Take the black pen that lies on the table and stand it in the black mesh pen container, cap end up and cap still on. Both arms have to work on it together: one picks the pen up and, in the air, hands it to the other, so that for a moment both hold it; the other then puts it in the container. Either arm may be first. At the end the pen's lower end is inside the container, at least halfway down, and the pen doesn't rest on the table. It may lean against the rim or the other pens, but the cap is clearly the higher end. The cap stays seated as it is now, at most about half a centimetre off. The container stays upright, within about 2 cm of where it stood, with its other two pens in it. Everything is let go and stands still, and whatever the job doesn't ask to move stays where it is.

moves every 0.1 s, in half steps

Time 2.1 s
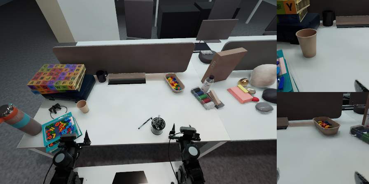C550 R561679333513508599599500487088 L406681327492515598599507507088

R498500500498498502494 L510500501498502500492
R498500500496496502494 L520500503496504502492
R494496500490490503491 L544498507490510503488
R490492497486484507494 L562490510486514505492
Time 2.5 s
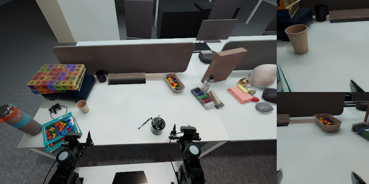C550 R561679333509513599600501490079 L413683327498522598600509500075

R484492497483480509491 L571486512486516505488
R482496497481480511493 L569488512486514505492
R482496499481480511500 L569492512486514505500
R484496497481480509494 L571492512486516503492
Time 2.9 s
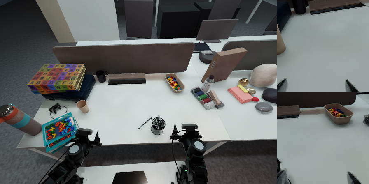C550 R558678332498525597600507501070 L427683328510534594598513485065

R484496497483478509494 L573494512486516503492
R482494497483478509500 L573494512486516503495
R486496497490484505500 L545494511492508502500
R486494497488484505494 L545496511490510501492
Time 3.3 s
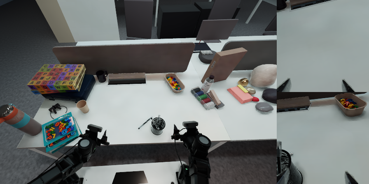C550 R556678332486534593599513510064 L439683330517543589596515474057

R486496497486482507494 L559500512486514503492
R484492497484480507500 L578502511482518503495
R486496495490486505500 L550504505488512501500
R486494495488484505494 L550506505488512501492
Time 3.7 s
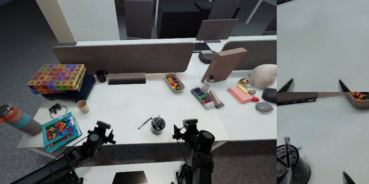C550 R555677331477541588597519517058 L451684331524552582592514464049

R486494495486482507494 L562508508486514505492
R484494495484480507500 L578508509482520505500
R486496495490484505500 L548506505488512503500
R486496495490484505494 L548508505488512503492
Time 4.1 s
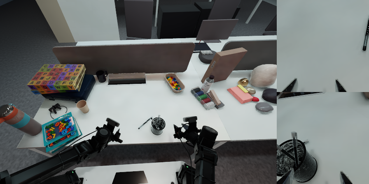C550 R553676331467548581594525523053 L462686332530560574588513454041

R486494495486482507494 L562512506484516505492
R484492493483480509500 L578514509482520505500
R486494493490484507500 L548510503488512503500
R484494493490484507500 L546514503486512503495
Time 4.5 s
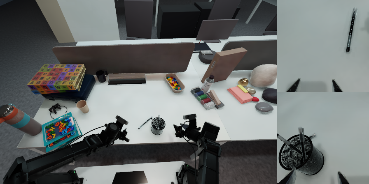C550 R552676330458554573591531529048 L473688333535567565583511445034

R484492493486482507500 L558518507484516505495
R482492493483480509500 L574522508482520505500
R486494491490486507500 L548514503488514503500
R486494491489486509500 L542516502488514503500
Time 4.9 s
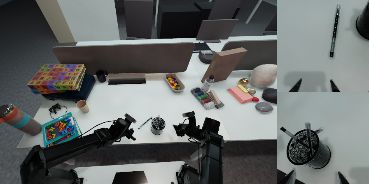C550 R550675330450559564587537534048 L484692335539574555577506437031

R486492493489486509500 L544520507488514505500
R484492493489484509500 L548524505486516505500
R486492493492488508500 L534518502490512503500
R488492495494490508500 L524516501492510504500
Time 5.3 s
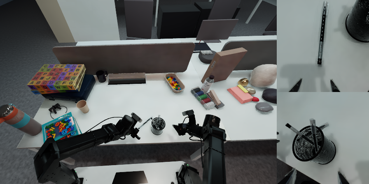C550 R549675329445561556583542536048 L491696336541579546572503431031

R488492495496490506500 L520516503492508504500
R488492495496492506500 L518516503494508502500
R488492495498492506500 L514512501494506502500
R490492495498494506500 L512508503496506502500
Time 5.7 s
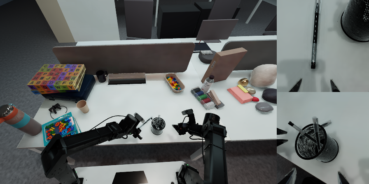C550 R549674329442562553582544538048 L494699336541581541569502428031

R490492495498494506500 L510504503
R490492495498494506500 L506510502496504502500
R490492495498494508500 L506512502496504502500
R490492495498494506500 L504510502496504502500
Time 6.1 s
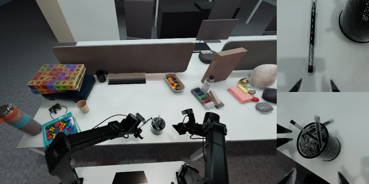C550 R549674329440563550580546539048 L496701336542582539568501426031

R490492495500496506500
R492492498
R492494498
R492494498
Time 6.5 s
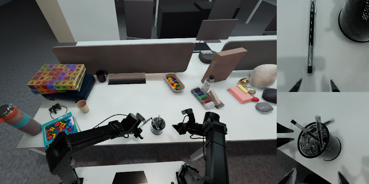C550 R548674329440563549580546539048 L496701336542583538567500426031

R492492498
R492492498
R492494498
R492494498
R492492498
R492492498
R492494498
R492494498
R492492498
R492494498 L500506506
R492494498 L501512512
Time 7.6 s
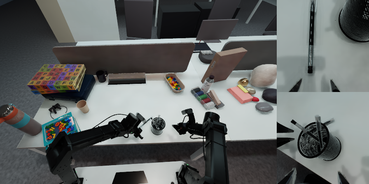C550 R548674329440563549580546539048 L495702337541583537567500426031

R492492498 L505528522
R492492498 L508538531
R492494498 L510542529502502498500
R492494498 L513538523
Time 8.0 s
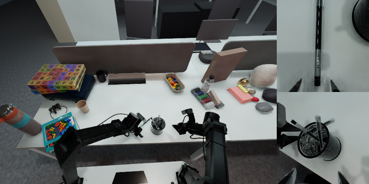C550 R548674329440563549580546539048 L496710341540584537567500426031

R492494498 L513528517
R492492498 L513520511
R492492498 L510512509
R494494498 L504516504
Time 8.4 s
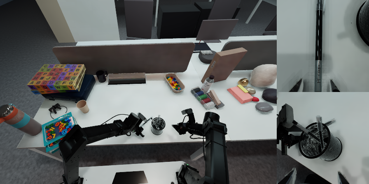C550 R548674329439562549579546539048 L498713343543582538567500425031

R494496498 L500514500
R494496498 L496514496
R496496498 L492514494496502502469
R498496498 L492514494496502502469
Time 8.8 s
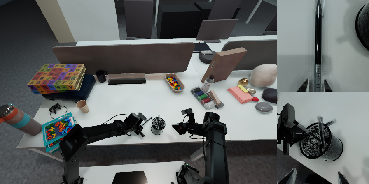C550 R548674329439562549579547540048 L499713344544581538566500425013

R498496498 L492514494496500504483
R498498498 L492514494498500504493
L492514494498500504493
L492514494498500504493
R494496500 L490506493
R492496500 L488498491500498502493
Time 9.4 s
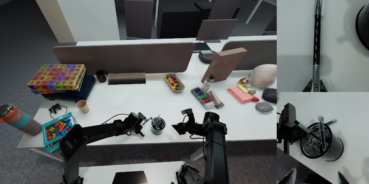C550 R548674329438562549579547540048 L499713344544581538566500425008

R486492501 L488484491506496494493
R484490505 L488470491513496489493
R478488507 L498448498521494477493
R473488508 L504434504528492470493
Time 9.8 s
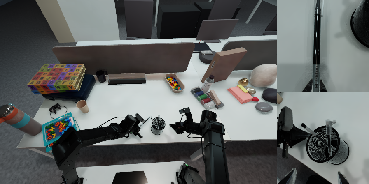C550 R543671329437560549577547542048 L497708342549575545567500426008

R467486512 L506428506530490466493
R463484514496504498500 L508424506532490466493
R459482516496504500500 L514420505534490464493
R457478517 L516420503534490462493
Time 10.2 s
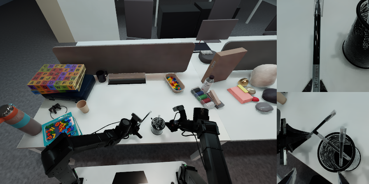C550 R536669330436561547577548542048 L498698342558557558570500429008

R459476518 L520422499532490462493
R463476518498506498500 L522422495532490462493
R469480518498506498500 L531426490534490462493
R473484516500506498500 L533432488532490464493
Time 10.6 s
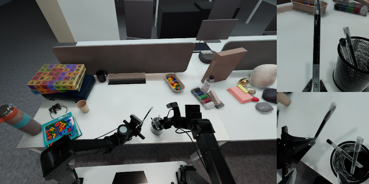C550 R526664332436562546577549542048 L504685340565528570573499432008

R485490513500506498500 L521454491522494473493
R491490514 L517466491517494477493
R491492512 L519474489517494479493
R489492511 L521476485517494481493
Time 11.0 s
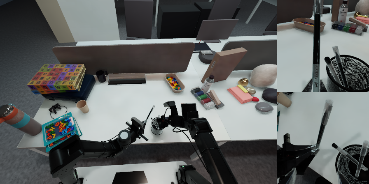C550 R523663333436562545577549541048 L508680338566512574575497434008

R495492510 L511478491511496485493
R497492510 L506480494511494487493
R497494510 L506486494509496488493
R497494510 L511488491509496488493
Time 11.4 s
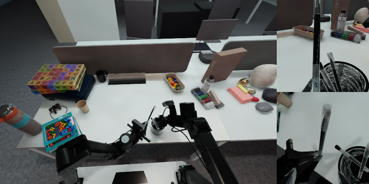C550 R522663333437563545577549541048 L510678337565504576576495435008

R499494510 L510482493511498489493
R499492510 L510484493509498490493
R499494510 L508484492509496490493
R499494510 L506488494506498492493
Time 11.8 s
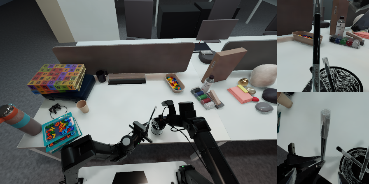C550 R521662334437563545577549541048 L513677336564499577577495436008

R502496508 L500490496504498494493
R504496508 L498490500
R504496508 L498492500
R504496508 L498492498
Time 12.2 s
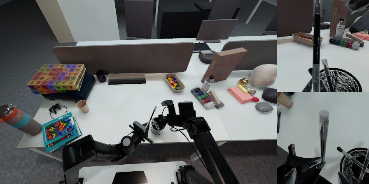C550 R521662334437563545577549541048 L513677336564497577577495436008

R504496508 L498494498
R504496508 L498494498
R504496508 L498494500
R504496506 L498494500
R502498504 L498494500
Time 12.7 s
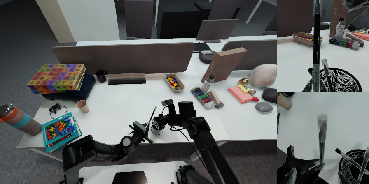C550 R521662335438563547578548540048 L513677336564497577577495436008

L498494500
L498494500
L498496500
hold
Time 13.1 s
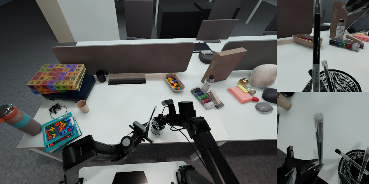C550 R521662335438563547578548540048 L513676336564496577577494436008

hold
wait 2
R496502506
R491506512
R485510521500500502492
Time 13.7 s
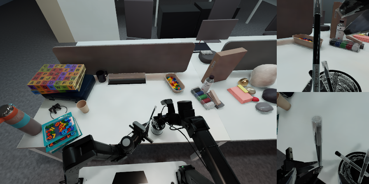C550 R520662336438562547578548540047 L513676336563496577577494436008

R480512527500500502492
R480512527498502500495
R489508515
R491504512500502500494
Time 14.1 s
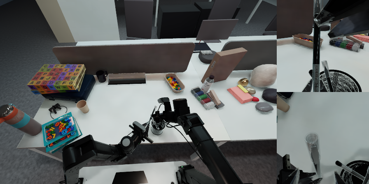C550 R517664340438563547578548539039 L513676336563496577577494436008

R491502514502500502494
R489504513
R489506511
R491506510
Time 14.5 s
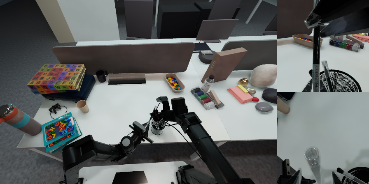C550 R515665343437562547578549540035 L513676336563496577577494436008

R493506510500500500495
R493506510498502500495
R494502506500500500490
R498500504500500500493
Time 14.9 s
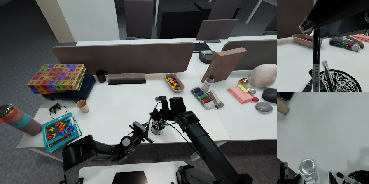C550 R514666344438562547578549539026 L513676336563496577577494436008

hold
hold
hold
hold
R500500500500500500475
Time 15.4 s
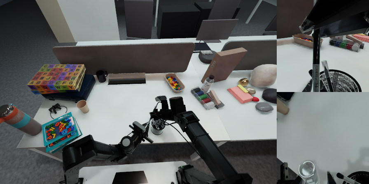C550 R514666344438562547578549539018 L513676336563496577577494436008

R500498500500500500475
R500500500500500500488
R500500498500500500493
R500498498500500500493
R500498500500500500493
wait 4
L500500500498500502523
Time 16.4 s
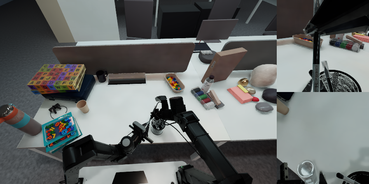C550 R514666344438563547578549539007 L513676336563496577577494436010

L500500500498500502523
L500500500500500500517
L500496500
L500494500
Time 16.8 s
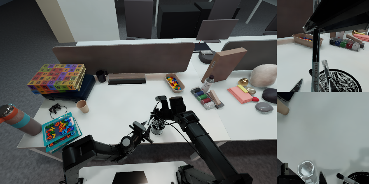C550 R514666344438562547578549539007 L513676336563496577577495436029

hold
hold
L492498492
L485500483
R502502498502500498493 L468496464
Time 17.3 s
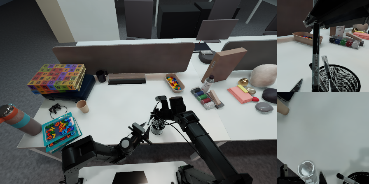C550 R514666344438562547578549539007 L511678333564498577577495436029

R504502498502498496493 L455490451
R504502498 L464488462
R508502500507498490493 L462486464
R512500501511496487493 L452488459
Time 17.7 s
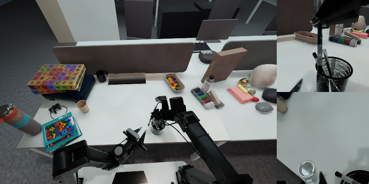C550 R515666344439564548579546540007 L503677325564497577577495436029

R514498501513496487493 L456486461
R516498501515494483493 L462486470
R520498501517492479493 L465488474
R520500501517494479493 L471490480
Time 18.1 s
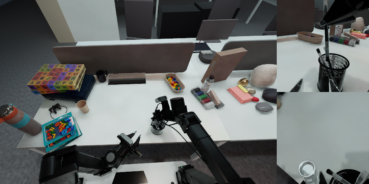C550 R518666344444565551582534547007 L496675319564496577577495436029

R522496501520492475493 L479492487
R524498501522492473493 L485492489
R520500501517492479493 L490494493
R516500501515494483493 L494496498
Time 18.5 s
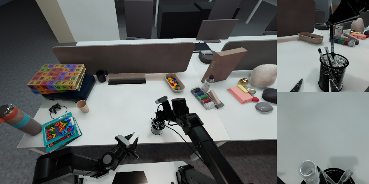C550 R522665345450566556583518553007 L493674317564495577577494436029

R516502501513494481493
R516502501513494483493
R516502499513494483493
R516502499513494483493
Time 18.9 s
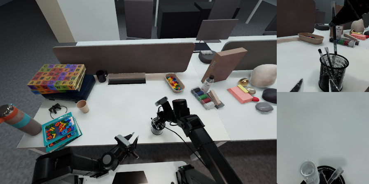C550 R524665344454566559582506557007 L493673317564495577577494436029

R514500501511496487493
R510502503507498490493
R504502502502500494493
hold
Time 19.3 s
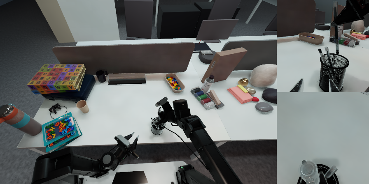C550 R526665345456566561581500558007 L493674317563495577577494436029

hold
hold
hold
R502508500
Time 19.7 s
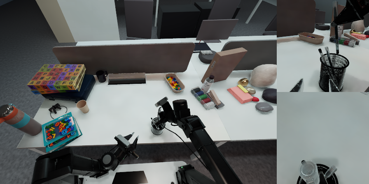C550 R526665345457567561581500558007 L493674317563495577577494436029

R502516498
R502536496
R504548494
R506560494
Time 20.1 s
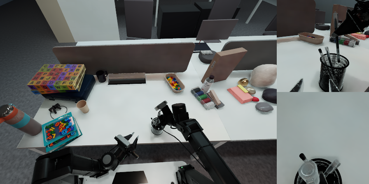C550 R527673343458568560581500558007 L493674317563495577577494436029

R506560494
R502540498
R500530498506498502493
R500528498506498502493
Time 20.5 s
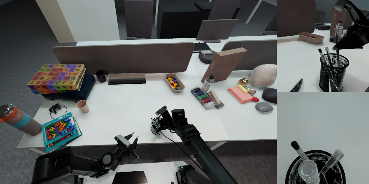C550 R528683341458568560582499558007 L493674317563495577577494436029

R502530496
R500520500
R500514500
R498514500
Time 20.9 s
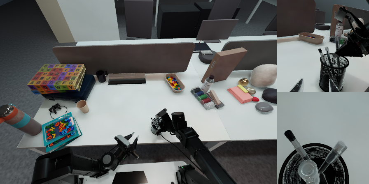C550 R529687341458567561582499558007 L493674317563495577577494436029

R500514498
R500512500
R498510500
R498508500
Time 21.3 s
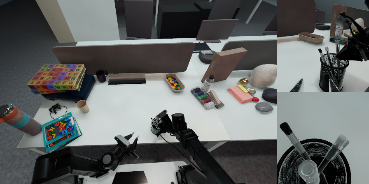C550 R529690340458567561582499558007 L493674317563495577577494436029

R498510500
R498506500
hold
hold
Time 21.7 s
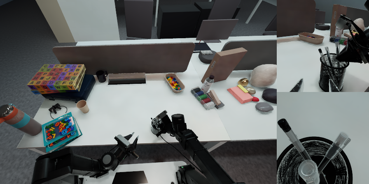C550 R529691340458567561582499558007 L493674317563495577577494436029

hold
hold
hold
hold
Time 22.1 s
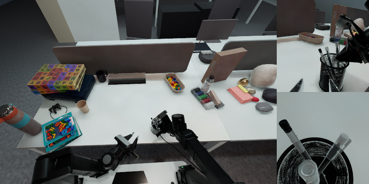C550 R529691340457567561581499558007 L493674317563495577577494436029

hold
R500500500500500500519
R500500500500500500519
R500500500500500500515
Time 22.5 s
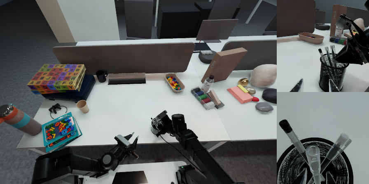C550 R529691340457566561581499558024 L493674317563495577577494436029

hold
hold
hold
hold
R504494494
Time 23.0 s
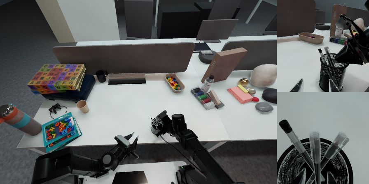C550 R529691340457566561581499558025 L493674317563495577577494436029

R509488488
R520474473
R526462459
R535450448
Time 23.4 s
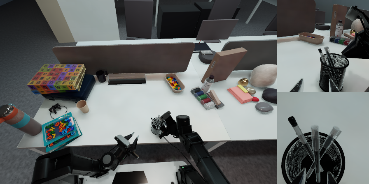C550 R533685336457565563582498558025 L493674317563495577577494436029

R540448438
R535456442
R527464450494496500500
R516480463494496500500
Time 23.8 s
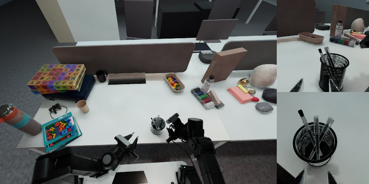C550 R540676327458566563582498557025 L493674317563495577577494436029

R510486475
R503494486
R500498492
R498500496
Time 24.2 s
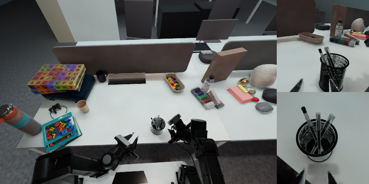C550 R541675325457566562581499558025 L493674317563495577577494436029

R498498496
R498498496
R498500496
hold
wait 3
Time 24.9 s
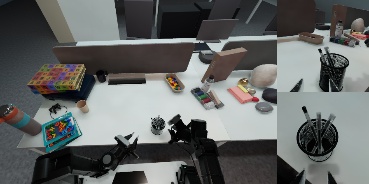C550 R541675325457566561581499558025 L493674317563495577577494436029

hold
hold
hold
hold
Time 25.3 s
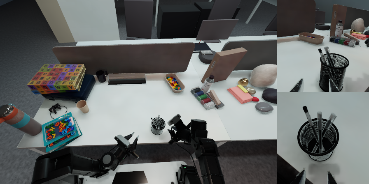C550 R541675324457566561581499559025 L493674317563495577577494436029

hold
hold
hold
hold
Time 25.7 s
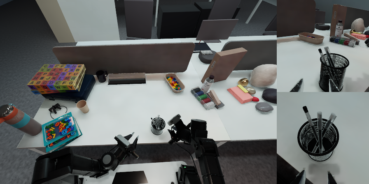C550 R541675324457566561581499559025 L493674317563495577577494436029

hold
hold
hold
hold
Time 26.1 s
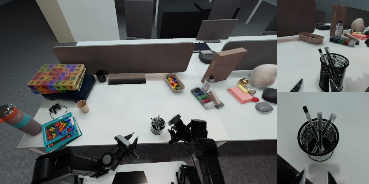C550 R541675324457566561581499559025 L493674317563495577577494436029

done
